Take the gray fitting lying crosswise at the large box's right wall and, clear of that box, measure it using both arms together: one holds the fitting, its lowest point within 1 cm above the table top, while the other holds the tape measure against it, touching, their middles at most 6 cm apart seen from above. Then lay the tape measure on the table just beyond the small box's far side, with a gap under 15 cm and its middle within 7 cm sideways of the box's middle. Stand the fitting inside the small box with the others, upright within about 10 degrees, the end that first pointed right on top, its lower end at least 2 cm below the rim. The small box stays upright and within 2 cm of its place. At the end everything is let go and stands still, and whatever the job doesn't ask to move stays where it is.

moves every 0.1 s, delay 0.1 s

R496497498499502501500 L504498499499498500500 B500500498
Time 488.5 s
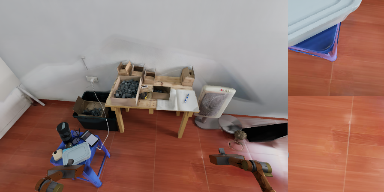C544 R614729341503587549600496501084e615651222 L390729328503584555600495502084e385649205 E500544

R494493497499505501500 L510495501499497499500
R486485493498510502500 L520489498497493498494
R477479490496515504500 L528484496495490498494e519502502
R467472487495520506500 L539478493494486496491e525502505
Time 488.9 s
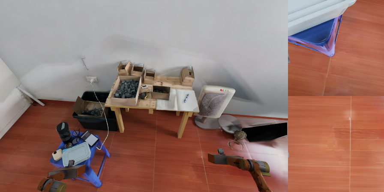C545 R610724339506589546599499489084e607651221 L395726325500586550599493512080e392649204 E500544

R460466483494524507500 L546475491493483495492
R458463482494526508500 L551472490492481495490
R455462482494526508500e460494508 L552471490492480495491e543499514
R456462481493526508500e469494511 L554470490492481494489e521501521
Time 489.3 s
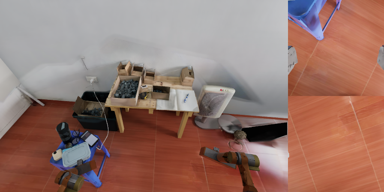C545 R592710331511593534588507453084e583649223 L414716319494592538591489541066e409649207 E500544

R458462482494526507500 L552470490492481495491
R456462482494527507500 L550471490491481495490
R455462481493526508500e467489516 L551470490491481495491e507503538
R456461482493526508500e488497520 L551469491492481495489e506503541
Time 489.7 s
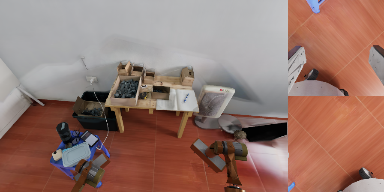C545 R573693323512597520560509421084e566645228 L437703312493597522571489569051e418649217 E500544

R458462483494526507500 L550470491493481495491
R459463483494526507500 L549471491492482495490
R459463482494525507500e496498525 L548471491492482495492e510497544
R467469486495520506500e499499522 L539476494494486497493e506496537
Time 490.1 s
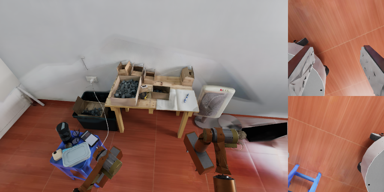C545 R555677315506600507522505403084e560642236 L458691306497600507545495589036e422649232 E500544

R474475489496516505500 L531481497496489498494
R482484492497511503500 L521487499497492498500
R490490495498506502500e505502511 L513492500498497499500e498498517
R497495498499503501500e509504509 L506496501e495500512
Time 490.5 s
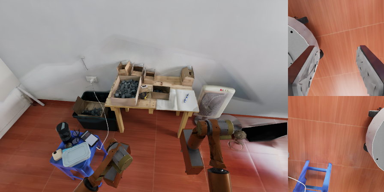C545 R544668311501600501500501400084e558641242 L470684304501600499530501595031e426647242 E500544

L501498504
L500499503
L500499503
L500499503
L500500503
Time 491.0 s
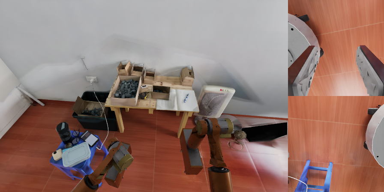C545 R543667311500600501499501400084e560642243 L471684303501600498529502596030e425647245 E500544

L500500502
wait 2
B505500500
B510501499
B515501499
B518501499
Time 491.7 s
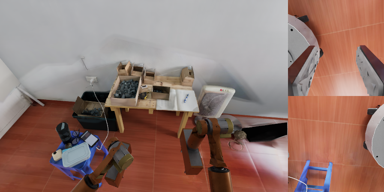C545 R544667311500600501499501400084e560642244 L471683304500600499530501596030e425647245 E500544

B519502499
B519502499
B519502498
B519502498
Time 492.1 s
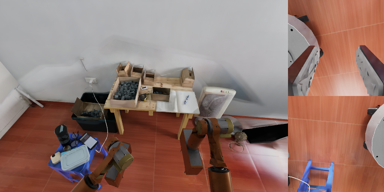C545 R544667311500600501499501400084e560642243 L471683304500600499530501596030e425647245 E500544

B519503498
B519503498
B519503499
B519502499
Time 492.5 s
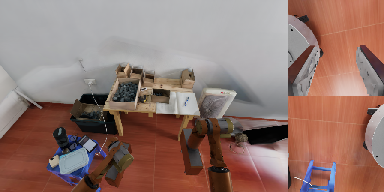C545 R544667311500600501499501400084e560642243 L471683304500600499530501596030e425647245 E500544

B519502499
B519502498
B519503498
B519503498
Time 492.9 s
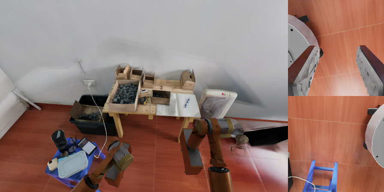C545 R544667311500600501499501400084e560642243 L471683304500600499530501596030e425647245 E500544

B519503498
B519502499
B519502499
B519502498
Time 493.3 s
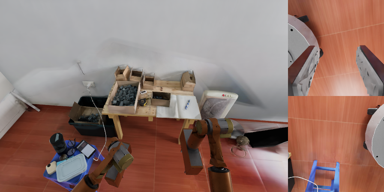C545 R544667311500600501499501400084e560642243 L471683304500600499530501596030e425647245 E500544

B519503498
B519503498
B519503498
B519502499
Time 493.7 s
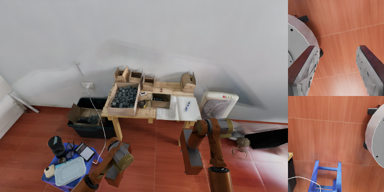C545 R544667311500600501499501400084e560642243 L471683304500600499530501596030e425647245 E500544

B519502499
B519502499
B519503498
B519503498
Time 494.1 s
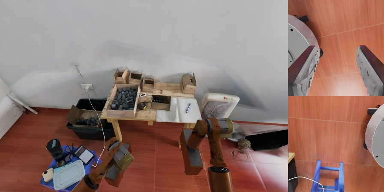C545 R544667311500600501499501400084e560642243 L471683304500600499530501596030e425647245 E500544

B519503498
B519502498
B519502499
B519502499
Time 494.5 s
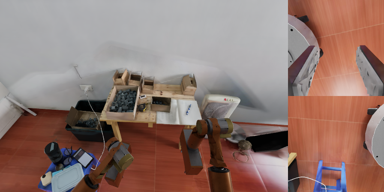C545 R544667311500600501499501400084e560642243 L471683304500600499530501596030e425647245 E500544

B519503499
B519503498
B519503498
B519502498
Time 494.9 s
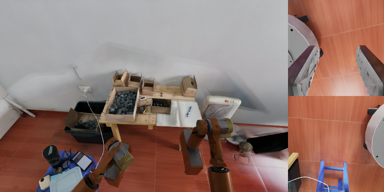C545 R544667311500600501499501400084e560642243 L471683304500600499530501596030e425647245 E500544

B519502499
B519502499
B519502498
B519503498
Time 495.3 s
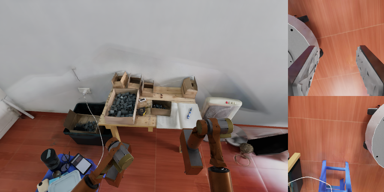C545 R544667311500600501499501400084e560642243 L471683304500600499530501596030e425647245 E500544

B519503498
B519503498
B519503499
B519502499
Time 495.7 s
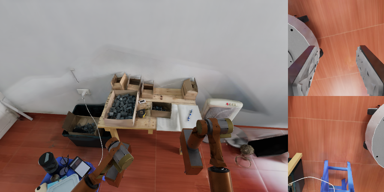C545 R544667311500600501499501400084e560642243 L471683304500600499530501596030e425647245 E500544

B519502498
B519502498
B520502498
B519503499
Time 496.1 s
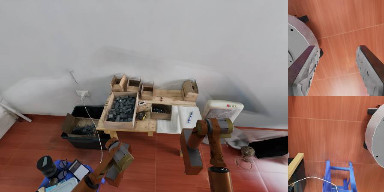C545 R544667311500600501499501400084e560642243 L471683304500600499530501596030e425647245 E500544

B519503499
B519503498
B519502498
B519502498
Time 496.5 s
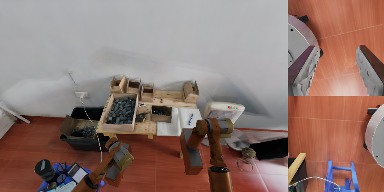C545 R544667311500600501499501400084e560642243 L471683304500600499530501596030e425647245 E500544

B519502499
B519503499
B519503499
B519503498
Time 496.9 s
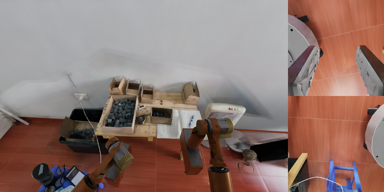C545 R544667311500600501499501400084e560642243 L471683304500600499530501596030e425647245 E500544

B519502498
B519502498
B519502498
B519503499
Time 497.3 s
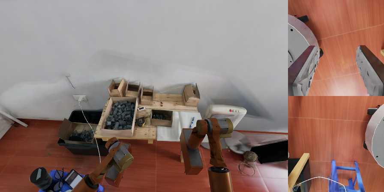C545 R544667311500600501499501400084e560642243 L471683304500600499530501596030e424647245 E500544

B519503499
B519503499
B519502498
B519502498
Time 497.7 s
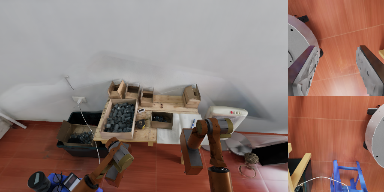C545 R544667311500600501499501400084e560642243 L471683304500600499530501596030e425647245 E500544

B519502498
B519503498
B519503498
B519503499
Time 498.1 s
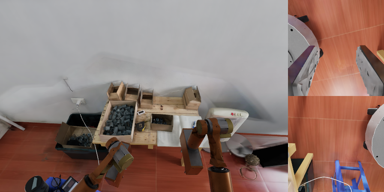C545 R544667311500600501499501400084e560642243 L471683304500600499530501596030e425647245 E500544

B520502499
B520502499
B520502498
B519502498
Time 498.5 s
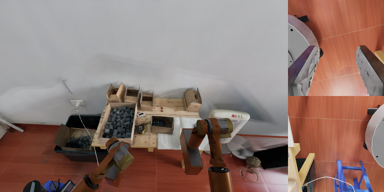C545 R544667311500600501499501400084e560642243 L471683304500600499530501596030e425647245 E500544

B519503498
B519503498
B519503499
B519503499
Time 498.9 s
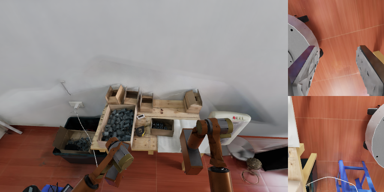C545 R544667311500600501499501400084e560642243 L471683304500600499530501596030e425647245 E500544

B519502498
B519502498
B519502498
B519502498
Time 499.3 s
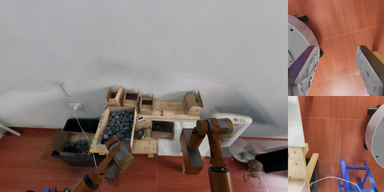C545 R544667311500600501499501400084e560642243 L471683304500600499530501596030e425647245 E500544

B519503498
B519503499
B519503499
B519502499
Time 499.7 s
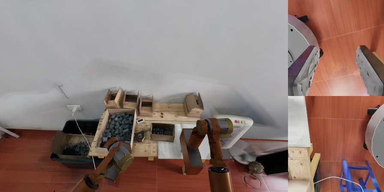C545 R544667311500600501499501400084e560642243 L471683304500600499530501596030e425647245 E500544

B519502498
B519502498
B519502498
B519503498
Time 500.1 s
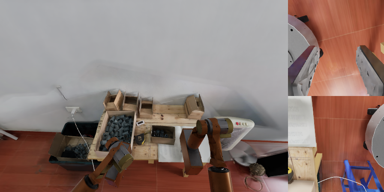C545 R544667311500600501499501400084e560642243 L471683304500600499530501596030e425647245 E500544

B519503498
B519503499
B519502499
B519502499
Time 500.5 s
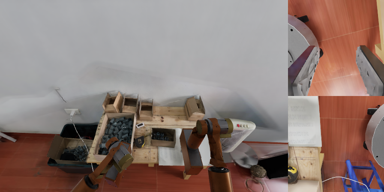C545 R544667311500600501499501400084e560642243 L471683304500600499530501596030e425647245 E500544

B519502498
B519502498
B519502498
B519503498
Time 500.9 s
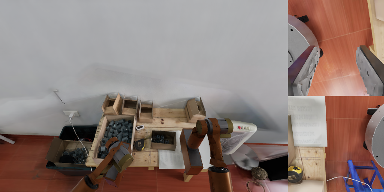C545 R544667311500600501499501400084e560642243 L471683304500600499530501596030e425647245 E500544

B519503499
B519503499
B519502499
B519502498
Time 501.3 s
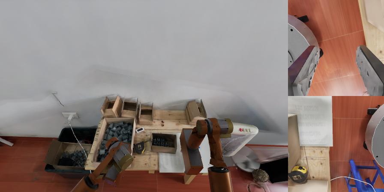C545 R544667311500600501499501400084e560642243 L471683304500600499530501596030e425647245 E500544

B519502498
B519502498
B519502498
B519502499
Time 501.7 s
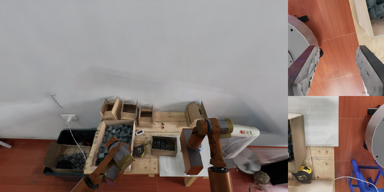C545 R544667311500600501499501400084e560642243 L471683304500600499530501596030e425647245 E500544

B519503499
B519503498
B519503498
B519502498
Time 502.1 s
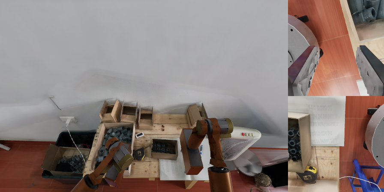C545 R544667311500600501499501400084e560642243 L471683304500600499530501596030e425647245 E500544

B519502498
B519502499
B519502499
B519502498
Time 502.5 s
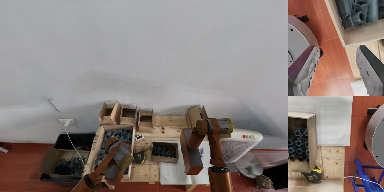C545 R544667311500600501499501400084e560642243 L471683304500600499530501596030e425647245 E500544

B519502498
B519502498
B519502499
B519502499
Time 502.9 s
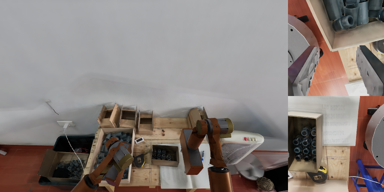C545 R544667311500600501499501400084e560642243 L471683304500600499530501596030e425647245 E500544

B519502498
B519502498
B519502498
B519502499
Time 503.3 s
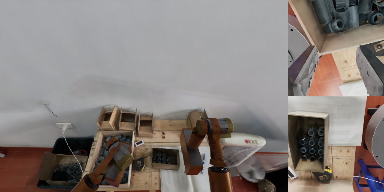C545 R544667311500600501499501400084e560642243 L471683304500600499530501596030e425647245 E500544

B519502499
B519502498
B519502498
B519502498
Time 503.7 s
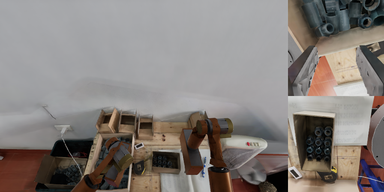C545 R544667311500600501499501400084e560642243 L471683304500600499530501596030e425647245 E500544

B519502498
B519502499
B519502499
B519502499
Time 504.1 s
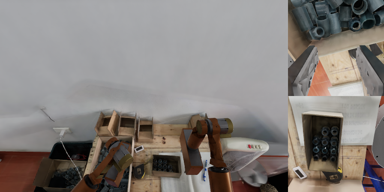C545 R544667311500600501499501400084e560642243 L471683304500600499530501596030e425647245 E500544

B519502498
B519502498
B519502498
B519502499
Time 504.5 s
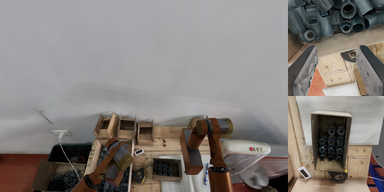C545 R544667311500600501499501400084e560642243 L471683304500600499530501596030e425647245 E500544

B519502499
B519502498
B519502498
B519502498
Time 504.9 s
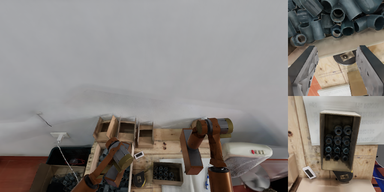C545 R544667311500600501499501400084e560642243 L471683304500600499530501596030e425647245 E500544

B514501499
B509501500
hold
hold
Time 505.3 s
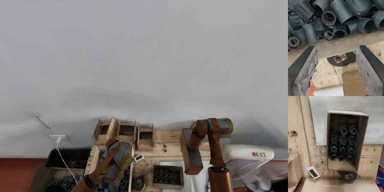C545 R544667311500600501499501400084e560642243 L471683304500600499530501596030e425647245 E500545

hold
hold
E500639
E500639
E500593
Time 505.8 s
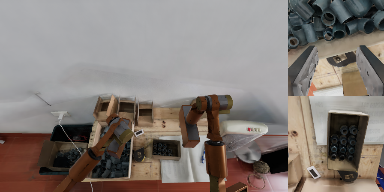C561 R543663310500600501499501400084e560638243 L471679303500600499529501596030e425643244 E500555

E500525
hold
hold
L499504496500500499500
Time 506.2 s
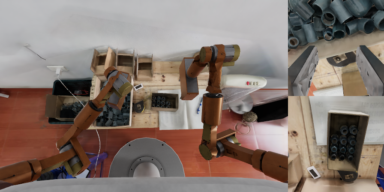C572 R543660310500600501499501400084e560635243 L471676303500600499529501596030e424640243 E500571

L497507493500500498500
L493515484499500496500e472508491
L489523476498500495500e460510486
L487526477498501495500
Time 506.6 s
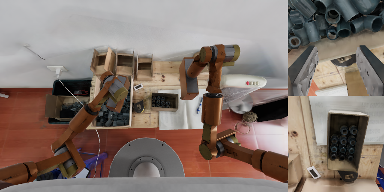C572 R543660310500600501499501400084e560635243 L469681299505600499529500596030e418642240 E500571

L490526480498501495500
L494527490499500497494e471503496
L498527500500500499494e474502510
L499520505
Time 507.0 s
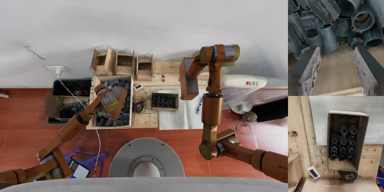C572 R543660310500600501499501400084e560635243 L466692292511599496530500595026e405644234 E500571

L501513505
L501507503e493500509
Le493500508
hold
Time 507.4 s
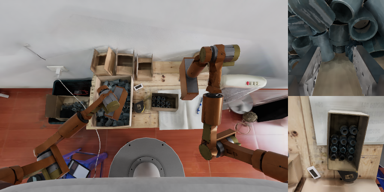C572 R543660310500600501499501400084e560635243 L466697293511599496530500595025e401644237 E500571

hold
hold
L500500500500500500493
L500500500500500500493
L500500500500500500488
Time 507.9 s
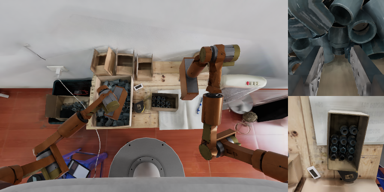C572 R543660310500600501499501400084e560635243 L466697293511599496531500595020e401644237 E500571

L500500500500500500489
L500500500500500500493
L500500500500500500494
hold
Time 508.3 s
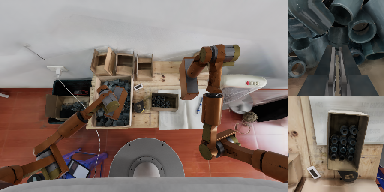C572 R543660310500600501499501400084e560635243 L466697293511599496530500595001e401644237 E500571

hold
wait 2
L501504499
L501510498499499501500
L501514498
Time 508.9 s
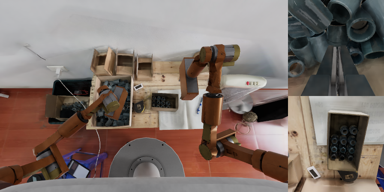C572 R543660310500600501499501400084e560635243 L467698293511599496530500595000e400644238 E500571

L500516498e487500508
L500512499499500500506e486499513
L497510501498500501506
L498505503497500501509
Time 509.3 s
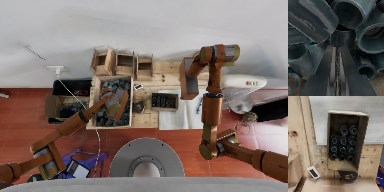C572 R543660310500600501499501400084e560635243 L467704292510599495530502595001e398644241 E500571

L499502503495500502508
L500501503493500502508e502497523
L500501503493500502507e500496525
L498502504495500502508
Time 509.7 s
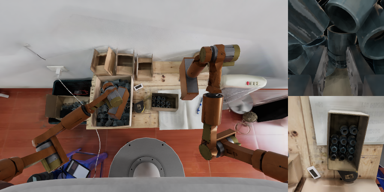C572 R543660310500600501499501400084e560635243 L467705293508599486529511595015e399643247 E500571

L499502503495500502506
L500502503495500502507
L501502502495501502506e502496519
L500501502494501502508e500495520
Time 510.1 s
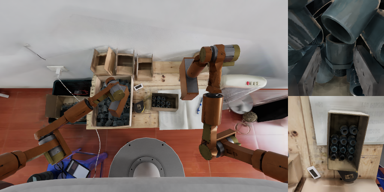C572 R543660310500600501499501400084e560635243 L466706294504597478529520594026e401642253 E500571

L500501503495500501506
L501502503496500501505
L500504502496500501500
L501505502
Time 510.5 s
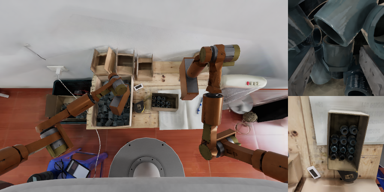C572 R543660310500600501499501400084e560635243 L466708294503596471529528592036e402641259 E500571

L500506502e495497509
L501504503500500500495e494497511
L501502504500500500494
L501501505
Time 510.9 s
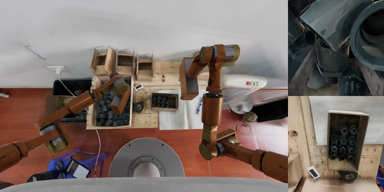C572 R543660310500600501499501400084e560635243 L467709295503595469529529591033e401640262 E500571

L501501505
L501503503
L500505501
L500506501e494498506
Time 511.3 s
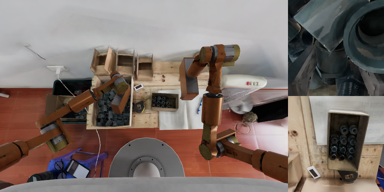C572 R543660310500600501499501400084e560635243 L467710296502595468528530591031e402639263 E500571

L500506501e494498507
L499503502
hold
hold
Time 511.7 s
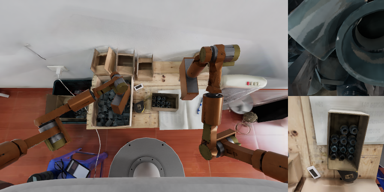C572 R543660310500600501499501400084e560635243 L467711296503595468529529591031e400639265 E500571

hold
L501502501
L501504501
L500503501
L501502502
L502501502
L501501502
L501501502
L501501502
L501501503
L501502503
L501501502
L501501502
L501501502
L501501502
L501502502
L501501503501500500493
L502501503501500500493
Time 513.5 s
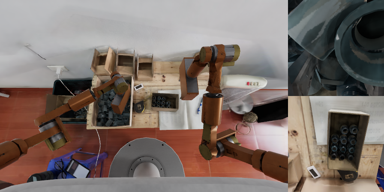C572 R543660310500600501499501400084e560635243 L467711296503595468529530591029e401639265 E500571

L499502505502501501487
L500501502501500500487
L499502504502500500487
L501500502
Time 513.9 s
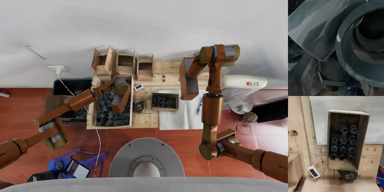C572 R543660310500600501499501400084e560635243 L467711296502595468530530591026e401639265 E500571

L501500502
L501501502
L501501502
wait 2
L501498501
L500495501
Re517507509 L500492501
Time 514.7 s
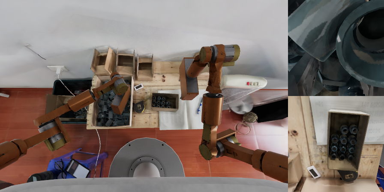C572 R543660310500600501499501400084e561635243 L467711296502595469529529591025e400639265 E500571

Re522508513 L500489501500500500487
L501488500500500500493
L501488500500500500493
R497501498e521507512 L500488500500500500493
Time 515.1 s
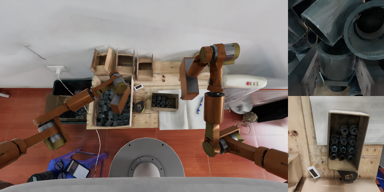C572 R543660310500600501500501400084e565637246 L466707296502595469529529591024e400638265 E500571

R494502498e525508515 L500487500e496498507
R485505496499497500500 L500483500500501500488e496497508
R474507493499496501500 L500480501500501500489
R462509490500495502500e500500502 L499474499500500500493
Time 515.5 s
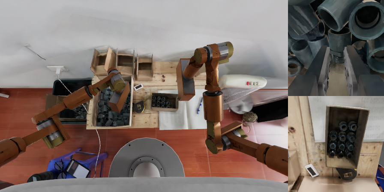C572 R538661309500600500501500400084e569638248 L467700296502595470529528591009e398638267 E500571

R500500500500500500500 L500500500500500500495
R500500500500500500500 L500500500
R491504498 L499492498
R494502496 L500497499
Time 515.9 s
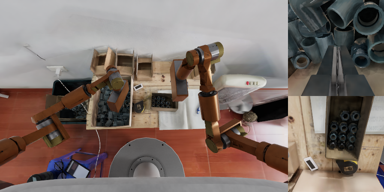C572 R531662308498600501504501400084e568638249 L466696296502595470529528591000e398638268 E500571

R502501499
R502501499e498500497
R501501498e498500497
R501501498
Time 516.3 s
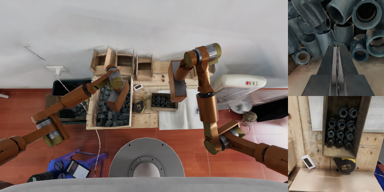C572 R531662308498600501504501400084e567638248 L466695296502595470530528591000e398637268 E500571

hold
hold
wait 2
L499502499502499499510
L498504498504498497510
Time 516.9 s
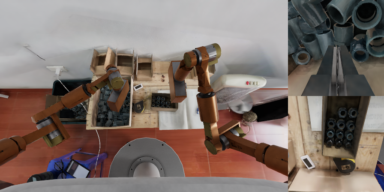C572 R531662308498600501504501400084e567638248 L467695297503596471529527592003e397638267 E500571

L498507496507496495522
L497508495509495494518
L497513496505497496506
L498517499502499498500
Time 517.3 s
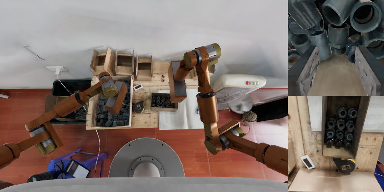C572 R531662308498600501504501400084e567638248 L466698296511598481525516595029e391640260 E500571

L500515501
L501512501
L500506501
L499502500
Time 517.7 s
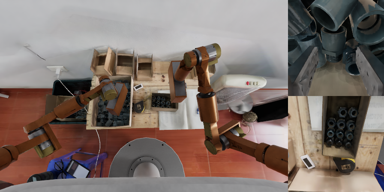C572 R531662308498600501504501400084e567638248 L467702297514598483526513596030e390641259 E500571

L499502499
L498502500
L498501500
hold
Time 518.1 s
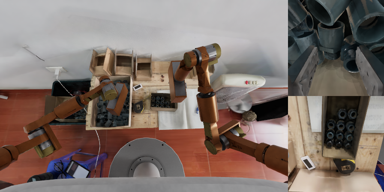C572 R531662308498600501504501400084e567638248 L467702296514597483526513596030e390641258 E500571

hold
L499502500
L498501500
L498501500
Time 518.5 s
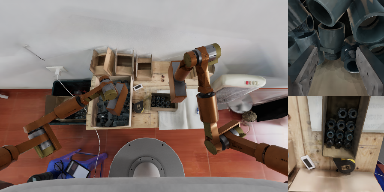C572 R531662308498600501504501400084e567638248 L468702297514597483526513596030e390641259 E500571

L498502500
L498502500
L498501500
L495502499
L492503498
L492505498499500501500
L492508498
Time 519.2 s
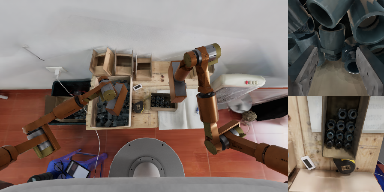C572 R531662308498600501504501400084e567638248 L467702296515597483526513596030e389641258 E500571

L494511499 B501500505
L495514500 B501500505
L495516500
L494519500
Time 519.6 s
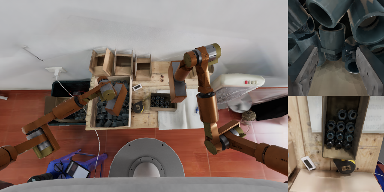C572 R531662308498600501504501400084e567638248 L466703296515597483527513595030e389641258 E500571

L493519500
L493520499
L493520500
L493520500
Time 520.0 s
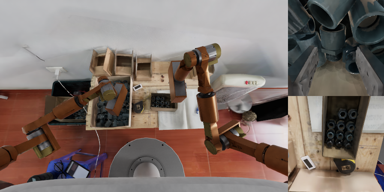C572 R531662308498600501504501400084e567638248 L467702296515597483527513596030e389641258 E500571

L493520500
L493520500
L494519500
L494519500 B501500506
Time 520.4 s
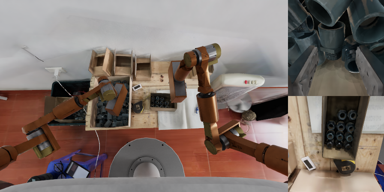C572 R531662308498600501504501400084e567638248 L467703296515597483527513595030e389641258 E500571

L493518500 B501500507
L492517501 B501500508
L492517501 B501500509
L492517501 B501500511
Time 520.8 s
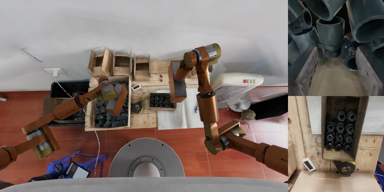C572 R531662308498600501504501400084e567638248 L467703296515597482527513595030e389641258 E500571

L493518501 B501500513
L494518501 B501500515
L494518502 B501500519
L496518502 B501500522
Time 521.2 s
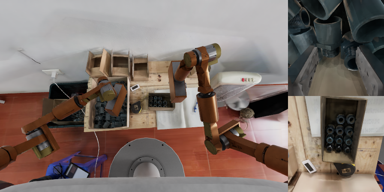C572 R531662308498600501504501400084e567638248 L465703296514597482526514595030e388641258 E500571

L497518502 B501500525
L498519501 B501500528
L499519502 B501500531
L500519502 B501500534
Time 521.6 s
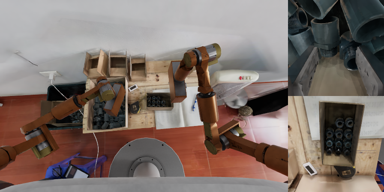C572 R531662308498600501504501400084e567638248 L463703296513597482526514596030e387641258 E500571

L501519501 B501500537
L502519501 B501500539
L503519501 B501500541
L504519501 B501500541
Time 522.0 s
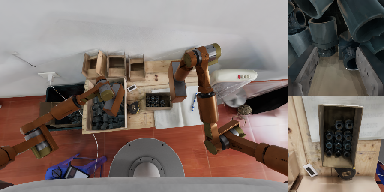C572 R531662308498600501504501400084e567638248 L463703296513598482525514596030e387641258 E500571

L504519502 B501500542
L504520502 B501500542
L504516501 B501500542
L504512501 B501500543
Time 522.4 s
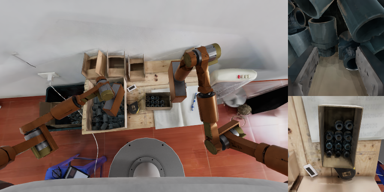C572 R531662308498600501504501400084e567638248 L462703296512598482525515596030e387641258 E500571

L504504502 B501500544
L504497501 B501500545
L503493501 B501500545
L501492500 B501500544
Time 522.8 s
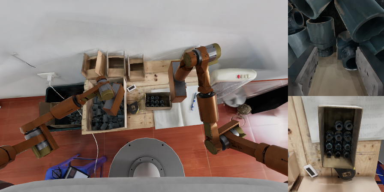C572 R531662308498600501504501400084e567638249 L462703296512598482525515596030e387640258 E500571

L501496499 B501500540
B501500533
B501500522
B501500512
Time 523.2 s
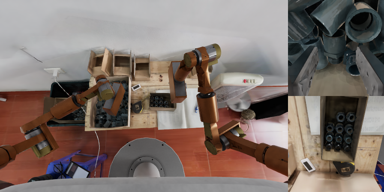C572 R531663308498600501504501400084e568638248 L463701296512598482525514596030e387640259 E500571

B501500506
hold
hold
hold
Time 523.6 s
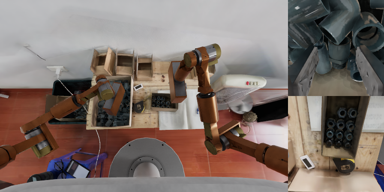C572 R531663308498600501504501400084e567638248 L463701296512598482525514596030e387640259 E500571

hold
L501500500502500502500
L502500499503499503500
L503500498504498504500
L502500498505497504500
L502500498504498503500
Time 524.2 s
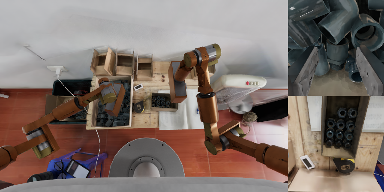C572 R531663308498600501504501400084e567638248 L463701296508599488522510597030e389641258 E500571

L502500498504498503500
L502500499502499502500
hold
Le503502496
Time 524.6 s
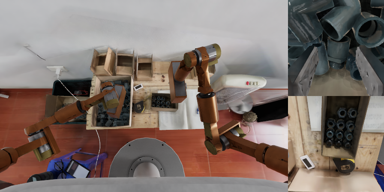C572 R531663308498600501504501400084e567638248 L464701295504600492519507598030e391641256 E500571

Le503502495
hold
hold
hold
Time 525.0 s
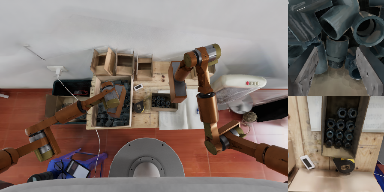C572 R531663308498600501504501400084e567638248 L464700296504600492519507598030e391641256 E500571

L501501499500501500500
L503501499500503500500
L503504499
L502506499
L501507499
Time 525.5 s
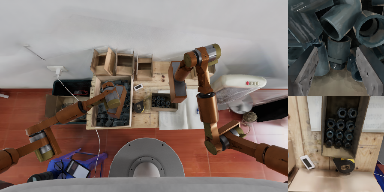C572 R531663308498600501504501400084e567638248 L464702295504600492521507597030e392641256 E500571

L501507500
L501504500
hold
hold
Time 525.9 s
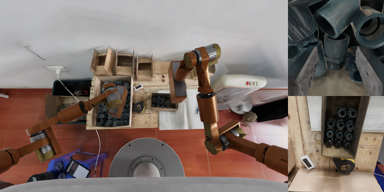C572 R531663308498600501504501400084e567638248 L466703296504600492521507597030e392641256 E500571

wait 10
L500498499
L500495499
L500497499500501500493
L500499500500501500493
L501500499500501499492
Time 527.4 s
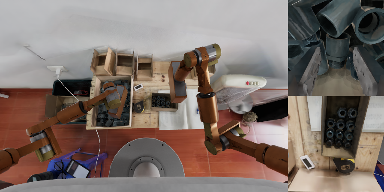C572 R531663308498600501504501400084e567638248 L465702295504600492522507597025e392641256 E500571

L502501498500502499494
L501503499
L501506499500502500500
L500507499
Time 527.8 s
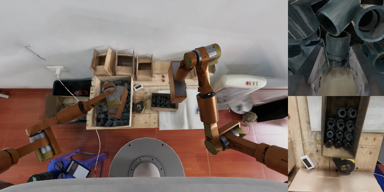C572 R531663308498600501504501400084e567638248 L466702295505600492524507597019e392641256 E500571

L500508500
L500505500
hold
hold
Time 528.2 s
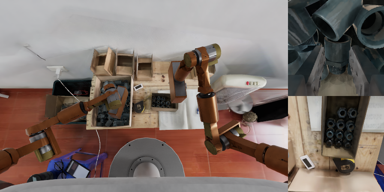C572 R531663308498600501504501400084e567638248 L466705295504600492525507597019e392641256 E500571

hold
L500501499499500500512
L500501499499500500512
hold
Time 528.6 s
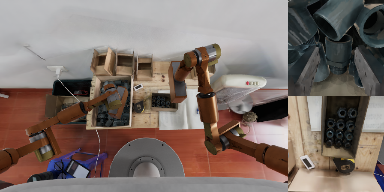C572 R531663308498600501504501400084e567638248 L466705295504600491525507597029e392641256 E500571

hold
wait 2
L500503501
L501505502
L501506501
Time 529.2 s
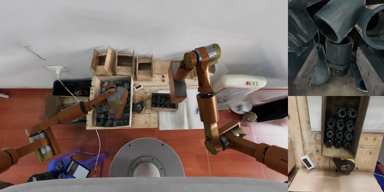C572 R531663308498600501504501400084e567638248 L465706295504600491525508597031e392641256 E500571

L500507501
L500506502
L501504502
L502502503
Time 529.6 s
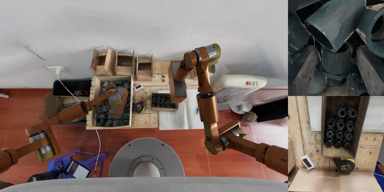C572 R531663308498600501504501400084e567638248 L465708295504599491525508597031e392641256 E500571

L502501503
L501501502
hold
hold
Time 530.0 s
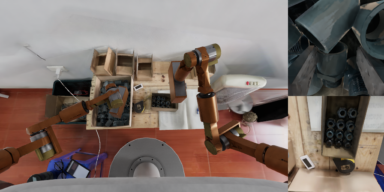C572 R531663308498600501504501400084e567638248 L466709296504599491525508597031e392641257 E500571

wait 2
L501501500
L502501501
L502501503
L502501503
hold
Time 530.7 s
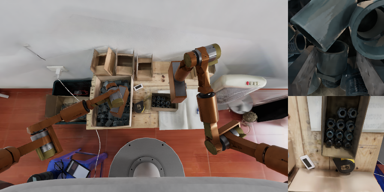C572 R531663308498600501504501400084e567638248 L466709297504599490525508596031e393641257 E500571

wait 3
L500502500
L500503500
L500504500
L500504499
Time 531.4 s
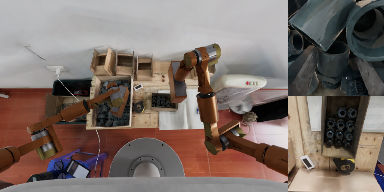C572 R531663308498600501504501400084e567638248 L466710297504599490525508596031e393641258 E500571

L500504499
L500504499
L500503499
hold
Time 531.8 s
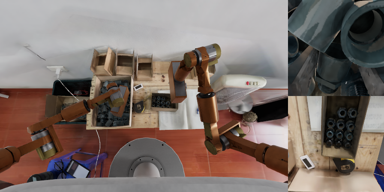C572 R531663308498600501504501400084e567638248 L466711298504599491525508597031e393641258 E500571

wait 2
L500502499
L500504499
L499504499
L499503498
L500502498500500500492
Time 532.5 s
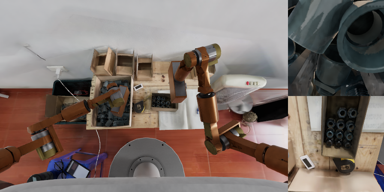C572 R531663308498600501504501400084e567638248 L467711298504600491525508597031e393641258 E500571

L500501497500500500492
L499501498500500500485
L499501499499500500492
L500501499499500500492
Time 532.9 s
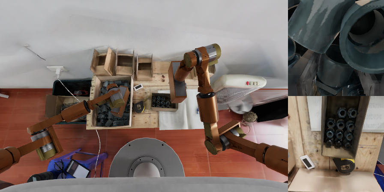C572 R531663308498600501504501400084e567638248 L467712298504600491525507597027e393641257 E500571

L500501499500500500492
hold
hold
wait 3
L500500500500500500514
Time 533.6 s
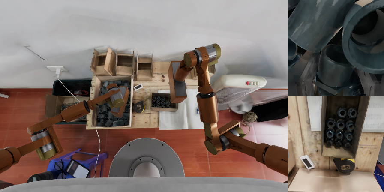C572 R531663308498600501504501400084e567638248 L467712298504600491525508597027e393641257 E500571

hold
L500501500500500500493
L500501500500500500489
hold
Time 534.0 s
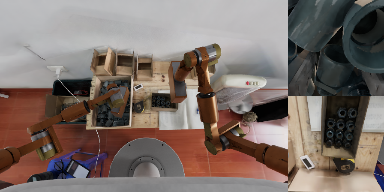C572 R531663308498600501504501400084e567638248 L467712298505600491525507597032e393641257 E500571

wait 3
L500500498
L500500497
L499501496
L499501496
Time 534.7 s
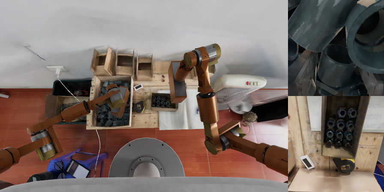C572 R531663308498600501504501400084e567638248 L466712297504600491525507597031e393641257 E500571

L499501496
L499501495
L500500497
hold
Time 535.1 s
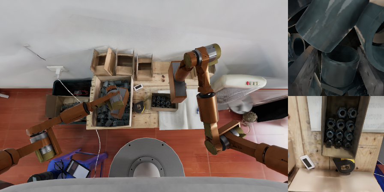C572 R531663308498600501504501400084e567638248 L466712296505600491525507596031e393641255 E500571

hold
hold
L500501498500500500492
L499501498500500500492
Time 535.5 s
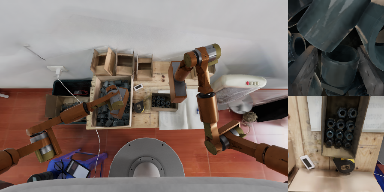C572 R531663308498600501504501400084e567638248 L466712296505600491525507596028e392641255 E500571

L499501499500500500485
L500501499500500500492
L500500499500500500486
L500500499499500500492
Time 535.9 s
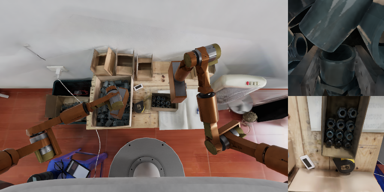C572 R531663308498600501504501400084e567638248 L466712295505600492525507596024e392641255 E500571

L500501499499500500492
L500501500500500500492
hold
hold
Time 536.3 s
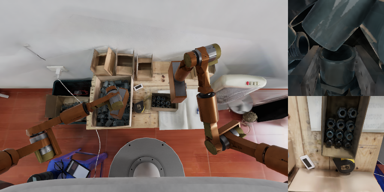C572 R531663308498600501504501400084e568638248 L466712295505599491525508596024e392642255 E500571

hold
L500497499
L500493499
Re515504511 L501491500
Re519505515 L501490500
L500489500
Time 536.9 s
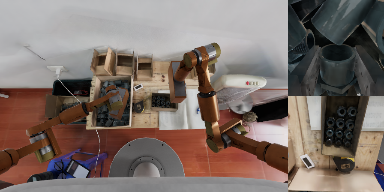C572 R531662308498600501504501400084e570639250 L466709294504599491526508596024e392641255 E500571

L500490500
Re516503513 L500489500
Re520504516 L500488500
L500479500
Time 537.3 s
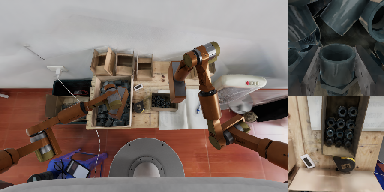C572 R531662308498600501504501400084e573639253 L466704294504599490526508596024e392641256 E500572

L499471499
R497502498 L495465498
R494502498e512501512 L491460496
R483504496500498501500e507500512 L482464490502492499490
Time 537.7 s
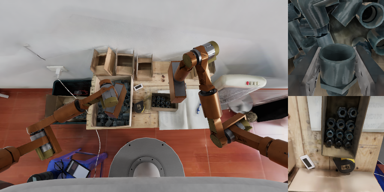C572 R530663307498600501504501400084e574639254 L464691293504599490526508596024e392641256 E500572

R475507494500496501500 L475469486504485499490e494509464
R463509490499495501500 L471478482504485500490e497510455
R454511488499494501500 L472484480503486500490
R452514488499493501500e485494506 L479490485501491500490
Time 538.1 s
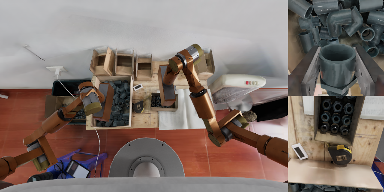C572 R517666304497600500511500401084e571638255 L454678288506600498506502600024e390643245 E500572

R452516488499493501500e487494509 L486494491501495499490e506503471
R458522491500495501500 L493497496501497500490e513503474
R464527493500496501500 L499500496
R474530495
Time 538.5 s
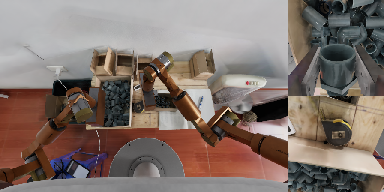C572 R497674300495600500520501402084e564635256 L448675284506600499498501600024e391645235 E500572

R480532496e501499509
R488524498e505500513 Le508501493
R496515500 Le509501492
R500509499
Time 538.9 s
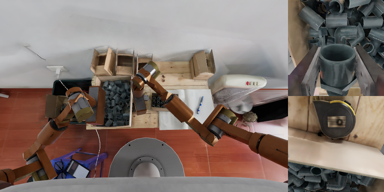C572 R489684298494600500522501402084e562635256 L448675285507600500498500600024e392645234 E500572

R502503499
R503502499
R502502500
R502502500
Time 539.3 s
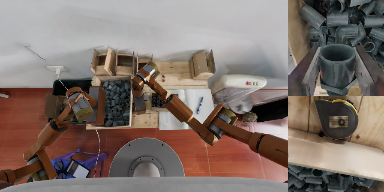C572 R489685299494600500522501402084e562635257 L448675285507600500498500600024e393645233 E500572

R502502499
R502501500
hold
hold
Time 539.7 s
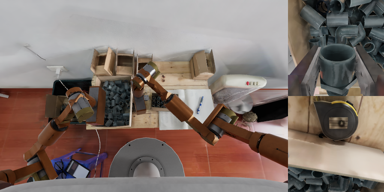C572 R489686299495600500521501402084e563635257 L448675285507600500498500600024e393645233 E500572

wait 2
R501506499499498501500
R501512498498497503500
R501523499499497504500
R501533498499497503500e515506502
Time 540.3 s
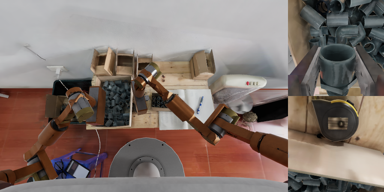C572 R489689299492600498524500403084e565636257 L448675285507600500498500600024e393645233 E500572

R501534499e512504505
R501532500
R500524500
R501518499
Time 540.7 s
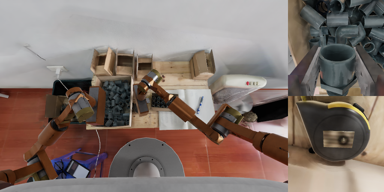C572 R489703299490599497525500403084e569637257 L448675285507600500498500600024e393645233 E500571

R500513499
R500511500
R500506500e504500506
Re504500506
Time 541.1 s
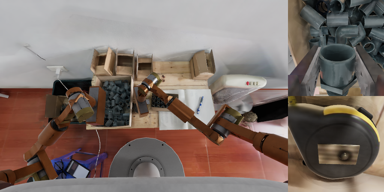C572 R489708298490599497525499403084e569637257 L448675285507600500498500600024e393645233 E500571

hold
hold
hold
R500500500500500500493
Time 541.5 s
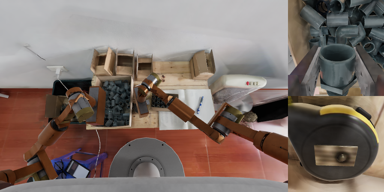C572 R490709298490599497526499403084e570638258 L448675285507600500498500600024e393645233 E500571

R500500500500500500493
R500500499500500500487
R500500499500500500487
R500501500500500500487
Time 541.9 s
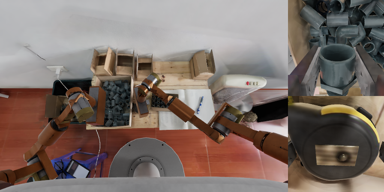C572 R489708298490599497526500403069e570638258 L448675285507600500498500600024e393645233 E500571

R500501500500500500487
R500500500500500500487
R500500500500500500493
R500501499500500500493
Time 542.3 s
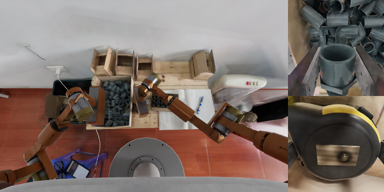C572 R489708298490599497526500403068e570638258 L448675285507600500498500600024e393645233 E500571

R500501499500500500493
hold
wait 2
R501495499
R501490499
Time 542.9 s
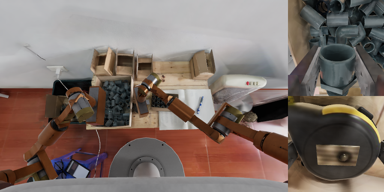C572 R490708298490599497526500403068e570638258 L448675285507600500498500600024e393645233 E500571

R500488491500502501490 L506501498
R500487483500503501490 L512501497
R501488471499505502490e510507484 L526501494
R501488463499507503490e513509478 L537501491
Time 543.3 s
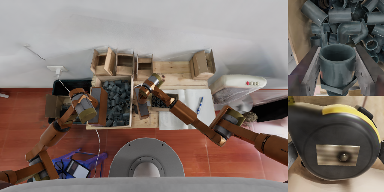C572 R490703293489599498522500402068e572639254 L452676284506600499498501600024e397645232 E500571

R510490468500507503490 L547501489
R518493475500507502490 L552501488e543496494
R528496483499507502490 L554501487e544494492
R536498490499506502490e537509488 L555501487
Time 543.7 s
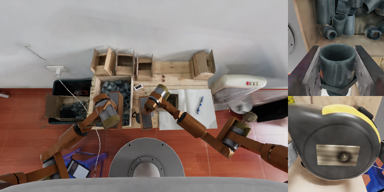C572 R495698280484599498512500401068e581643244 L472676279506600499498501600024e411643231 E500571

R540499494499505501490e539508490 L548508489
R540500497500505501490 L541515491
R532500496500504501490 L529527493
R525500496499503501490 L520536495
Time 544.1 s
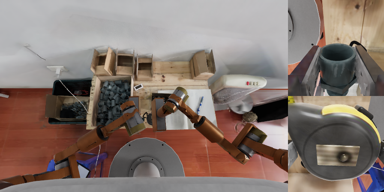C572 R511698279482598499504500400068e595646239 L491681275506600499498501600024e423641230 E500571

R515500499 L512542497
R505501499 L506546499
L502538499
L501527499
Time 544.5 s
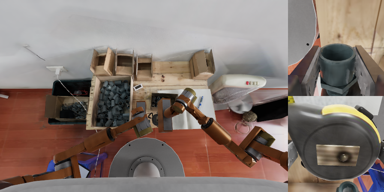C572 R517698278482598499501499400068e600646237 L497699275506600500498501600024e423641230 E500571

L501521499
L500518500
L500514500
L500512499
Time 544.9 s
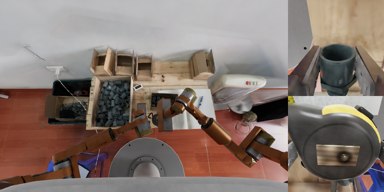C572 R517698278482598499501499400068e600646237 L497707275506600500498501600024e422641230 E500571

L500507499
hold
hold
hold
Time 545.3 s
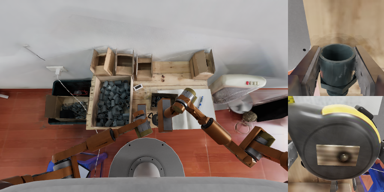C572 R517698278482598499501499400068e600646237 L497710275506600500498501600024e421641230 E500571

R495500500
R491501500
R486502500
R483502501
R489504501
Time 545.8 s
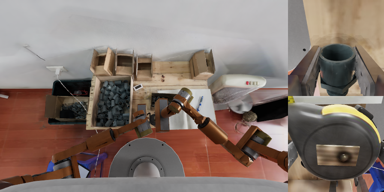C572 R513698278482598498501499400068e597646237 L497710275506600500498501600024e421641230 E500571

R495505500
R498506499
R500507500
R500505500
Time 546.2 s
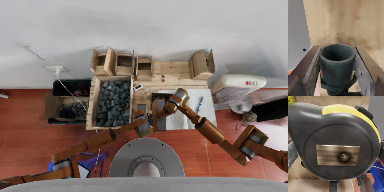C572 R510700278481598499501499400068e595646238 L497710275506600499498501600024e421641230 E500571

R500504499
R500502499e505500505
Re505500505
hold
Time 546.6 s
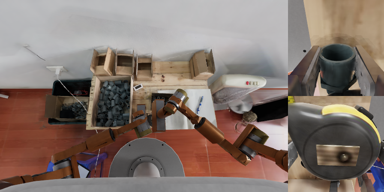C572 R509701278481598499501499400068e596646238 L496710274506600499498501600024e421641230 E500571

hold
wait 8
R501495500
R502490500500500499490
R505479500501500498490 L500499500
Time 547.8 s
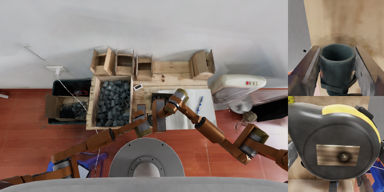C572 R510700278482598499501499400068e596646239 L496710274506600499498501600024e421641230 E500571

R507468500501500497490 L499498500
R508462502500500496490 L499490500
R510459505500500496490 L499481500
R510466513500500497490 L499470500
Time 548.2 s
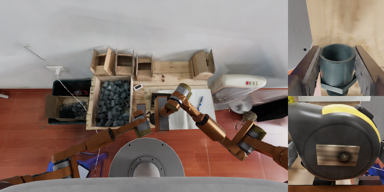C572 R514686278487599499502499400068e593645243 L497707275506600499498501600024e421641230 E500572

R510475520 L498461500
R512485532 L498458501
R514492542 L499458503
R516497551 L504463509500500497490
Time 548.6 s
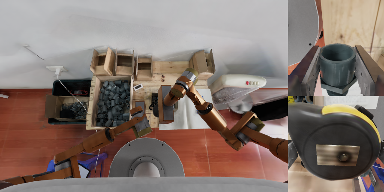C572 R518677289489599499501499400068e591644253 L495691274506600499498501600024e423641230 E500572

R517499557 L507467515500500496490
R518500558 L507478515500500489490
R518499558e498490527 L507487512500500481490
R517500556e495490523 L505491512500500479490
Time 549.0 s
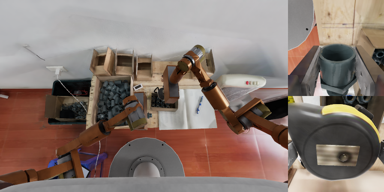C572 R526676314489599499502499400068e594640268 L499678281520598500498500600024e423641235 E500572

R515502553 L507492514500499477490
R512508543 L508494515499499477490
R510514533 L508495517499500477490e463506501
R507525522e496499501 L510496519500500476490e459505507
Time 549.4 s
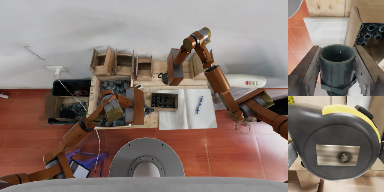C572 R532679335490599500501500400068e594636277 L503674287552585500498501600024e411644230 E500572

R505533515e494502493 L509497522500500476490
R502539508 L509498522500499476490
R501545502 L510497522500499476490
R500538499 L510497518499500478490e475500514
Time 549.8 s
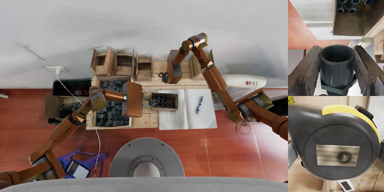C572 R533693341489599500501500400068e593636276 L508672296580560501499500600024e397645232 E500572

R500530498 L509498518499499481490e478499518
R500521500e492502492 L505499514500499487490
R500515500e492502493 L503499508499500492490
R499511499 L502500503499500496490
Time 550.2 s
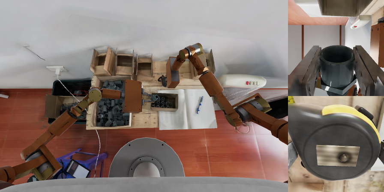C572 R534706340490599499501499400068e592637273 L511672302592538501499502600024e390645235 E500572

R500509499
R500505500 Le494499505
Le494499505
hold
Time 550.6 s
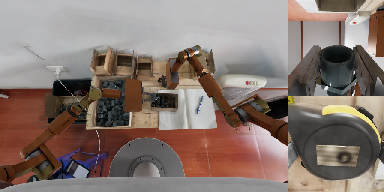C572 R534709340490599499501499400068e591638272 L511672303593536501498502600024e390645236 E500572

hold
hold
hold
R500501500500500499517
R500500500501500499517
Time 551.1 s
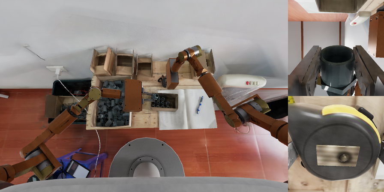C572 R534708340490599499501500400073e591638272 L511672303593536501498502600024e389645237 E500572

R500500499500500500505
hold
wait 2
R500496500
R500491500
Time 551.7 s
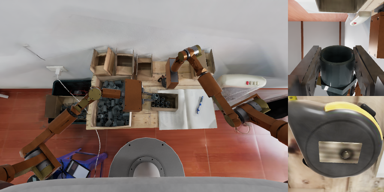C572 R533708341489599500501500400084e591637273 L511672303593536501498502600024e389645237 E500572

R499479499
R499469498
R497461493501500500493
R494456486500500500493e489501492
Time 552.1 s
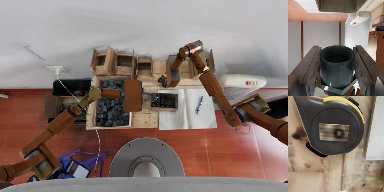C572 R533697339490599500501500400082e590637273 L511672303593536501498502600024e389645237 E500572

R491452479500500500488e483501490
R487449474500500500489
R488448473500500500487
R488448472500500500488
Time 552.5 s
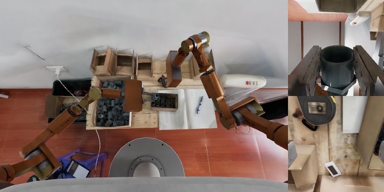C572 R529676330490599500501500400066e585637270 L511672303593536501498502600024e389645237 E500572

R487452473500500501487
R488455472500500501488
R488469474500500501488
R488481476500500502491
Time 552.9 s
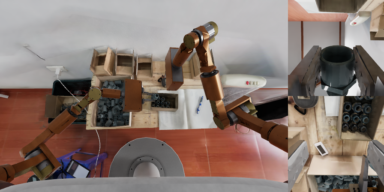C572 R524656318489599500500500400046e578636269 L511672303593536501498502600024e389645237 E500572

R490491478500500509500
R491498480500500515500
R492505480500500517500
R491509480500500517500
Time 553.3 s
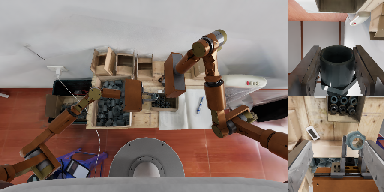C572 R520652309474596500500500400041e577638261 L511672303593536501498502600024e389645237 E500572

R494509484499500512500e521511474
R497507489500500507500e521507487
R500504496500500503500
R500502498
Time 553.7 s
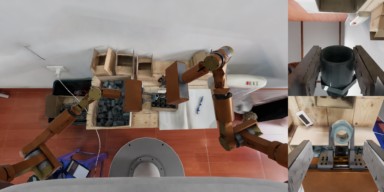C572 R518655304459591500500500400041e584642250 L511672303593536501498502600024e389645237 E500572

hold
hold
R498504500
R496508500
R493514499
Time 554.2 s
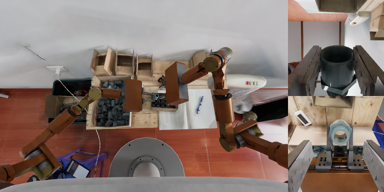C572 R517656304458591500500500400041e585643249 L511672303593536501498502600024e389645237 E500572

R491518499e510503497
R493515498500500500494e512502501
R496511499500500500494
R497508500500500500495
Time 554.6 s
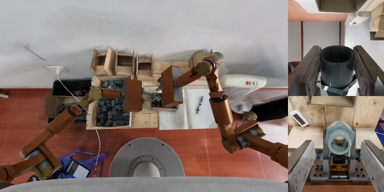C572 R513662303458591500500500400037e587643248 L511672303593536501498502600024e389645237 E500572

R497507500
R498504500500500500495
Re505501503
Re505500504
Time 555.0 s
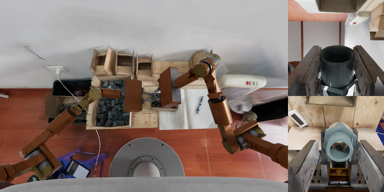C572 R512665303458591500500500400030e588644248 L511672303593536501498502600024e389645237 E500572

hold
hold
R500500499500500500493
R500500499500500500493
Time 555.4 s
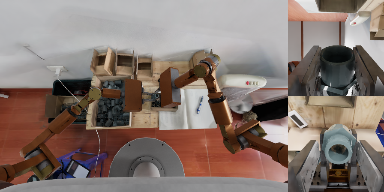C572 R513665303458591500500500400028e589644248 L511672303593536501498502600024e389645237 E500572

R500500500500500500487
R500500500500500500487
R500500500500500500489
R500500500500500500493
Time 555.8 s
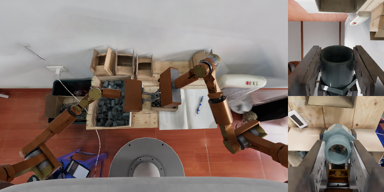C572 R513665303458591500500500400019e589644248 L511672303593536501498502600024e389645237 E500572

R500500500500500500493
R500500500500500500493
hold
hold
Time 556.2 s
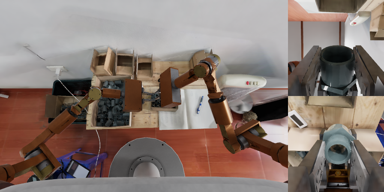C572 R513665303458591500500500400019e589644248 L511672303593536501498502600024e389645237 E500572

hold
L500500500500500500523
L500500500500500500523
L500500500500500500509
hold
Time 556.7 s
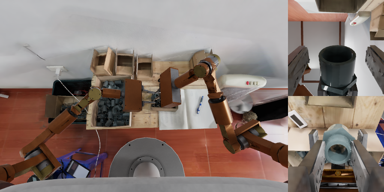C572 R513665303458591500500500400019e589644248 L511672303593536501498502600046e389644237 E500572

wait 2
L494498500
L488496500
R506501501 L477492500
R512502502 L467488500
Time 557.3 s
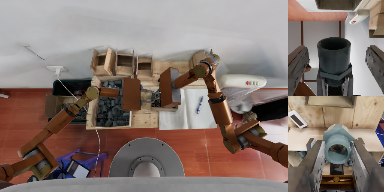C572 R513665303458591500500500400019e590644248 L508669303593535501498501600046e386644237 E500572

R525503504e523502502 L468489500
R537505505e530503499 L474491500
R542513506500500497490 L485496499
R542519506499501494490 L495499499
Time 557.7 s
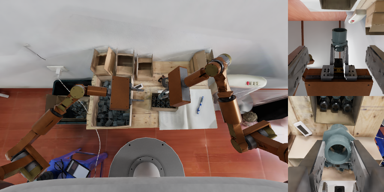C572 R524667305458591500500501400019e598645249 L496665303593536502498501600046e378643235 E500572

R533520504499502486490
R523519503499503479490
R517518503500503479490
R515519503500502479490
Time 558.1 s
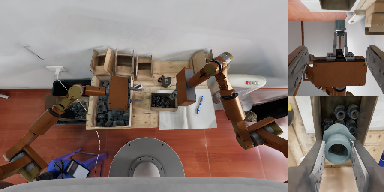C572 R538675307480598500497500400019e602644252 L495665304593536502498501600046e377643235 E500572

R510514502500501485490e487498508
R505508502500501492490e490499503
R502504500499501497490
hold
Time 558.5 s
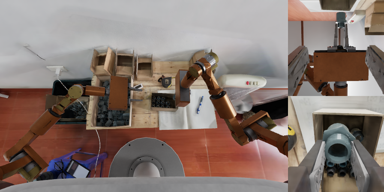C572 R542681307499600500495500400019e598644255 L495665304593536502498501600046e377643235 E500572

hold
hold
R500505501
R500511501
R500520501500501499490
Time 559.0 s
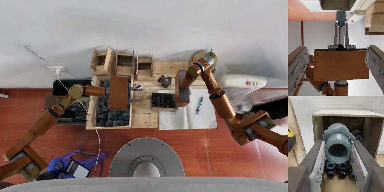C572 R542682308499600500494500400019e599644255 L495665304593536502498501600046e377643235 E500572

R501526501
R502527501
R501527501
R501520500
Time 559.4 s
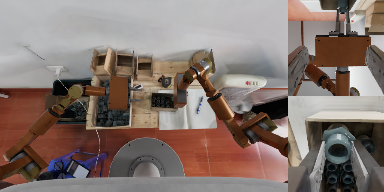C572 R542693309500600500493500400019e600644253 L495665304593536502498501600046e377643235 E500572

R501513499
R501511500e498501493
R500510500e497501493
R499510499
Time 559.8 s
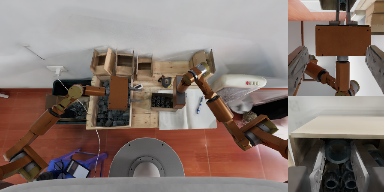C572 R542699309500600500494500400019e600645251 L495665304593536502498501600046e377643235 E500572

R500510500
R500509500
R500508500
R500505500
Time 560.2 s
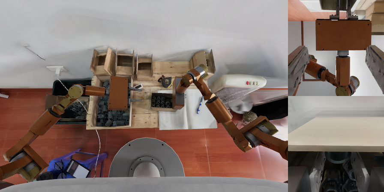C572 R542703309500600500493500400019e600645250 L495665304593536502498501600046e377643235 E500572

hold
hold
hold
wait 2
R501500499500500500514
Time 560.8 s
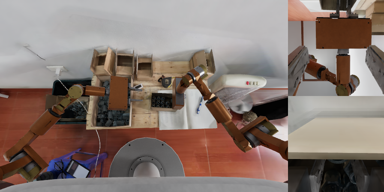C572 R542704309500600500493500400019e600645250 L495665304593536502498501600046e377643235 E500572

R501500499500500500508
hold
hold
hold
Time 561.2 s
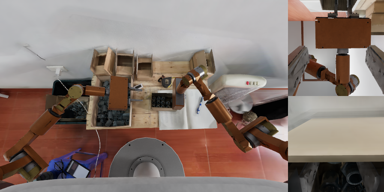C572 R543704309500600500493500400027e600645249 L495665304593536502498501600046e377643235 E500572

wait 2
R499495500
R500489500
R500476500
R500465500
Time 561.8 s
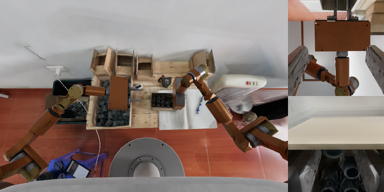C572 R543700308501600500494500400027e600645250 L495665304593536502498501600046e377643235 E500572

R500459501
R499456501
R499458501501500500514e486497509
R499460500501500500514e485497509
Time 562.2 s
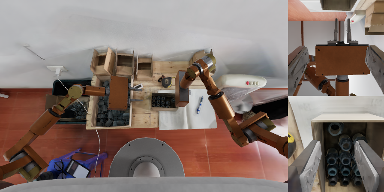C572 R543682308501600500494500400032e597644255 L495665304593536502498501600046e377643235 E500572

R499472500500500501512
R500483501500500501509
R500493500
hold
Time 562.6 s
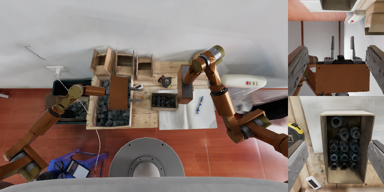C572 R543672309500600500493501400050e594643258 L495665304593536502498501600046e377643235 E500572

hold
hold
hold
hold
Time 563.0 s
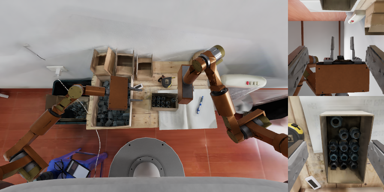C572 R543672308501600500494500400050e594643258 L495665304593536502498501600046e377643235 E500572

hold
hold
hold
hold
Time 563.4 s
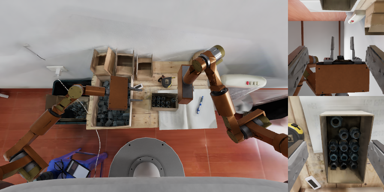C572 R543672308501600500494500400050e594643258 L495665304593536502498501600046e377643235 E500572

hold
hold
hold
hold
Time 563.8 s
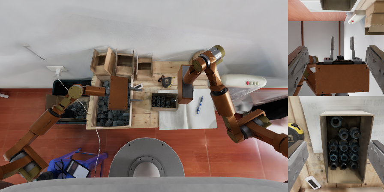C572 R543672308501600500494500400050e594643258 L495665304593536502498501600046e377643235 E500572

done
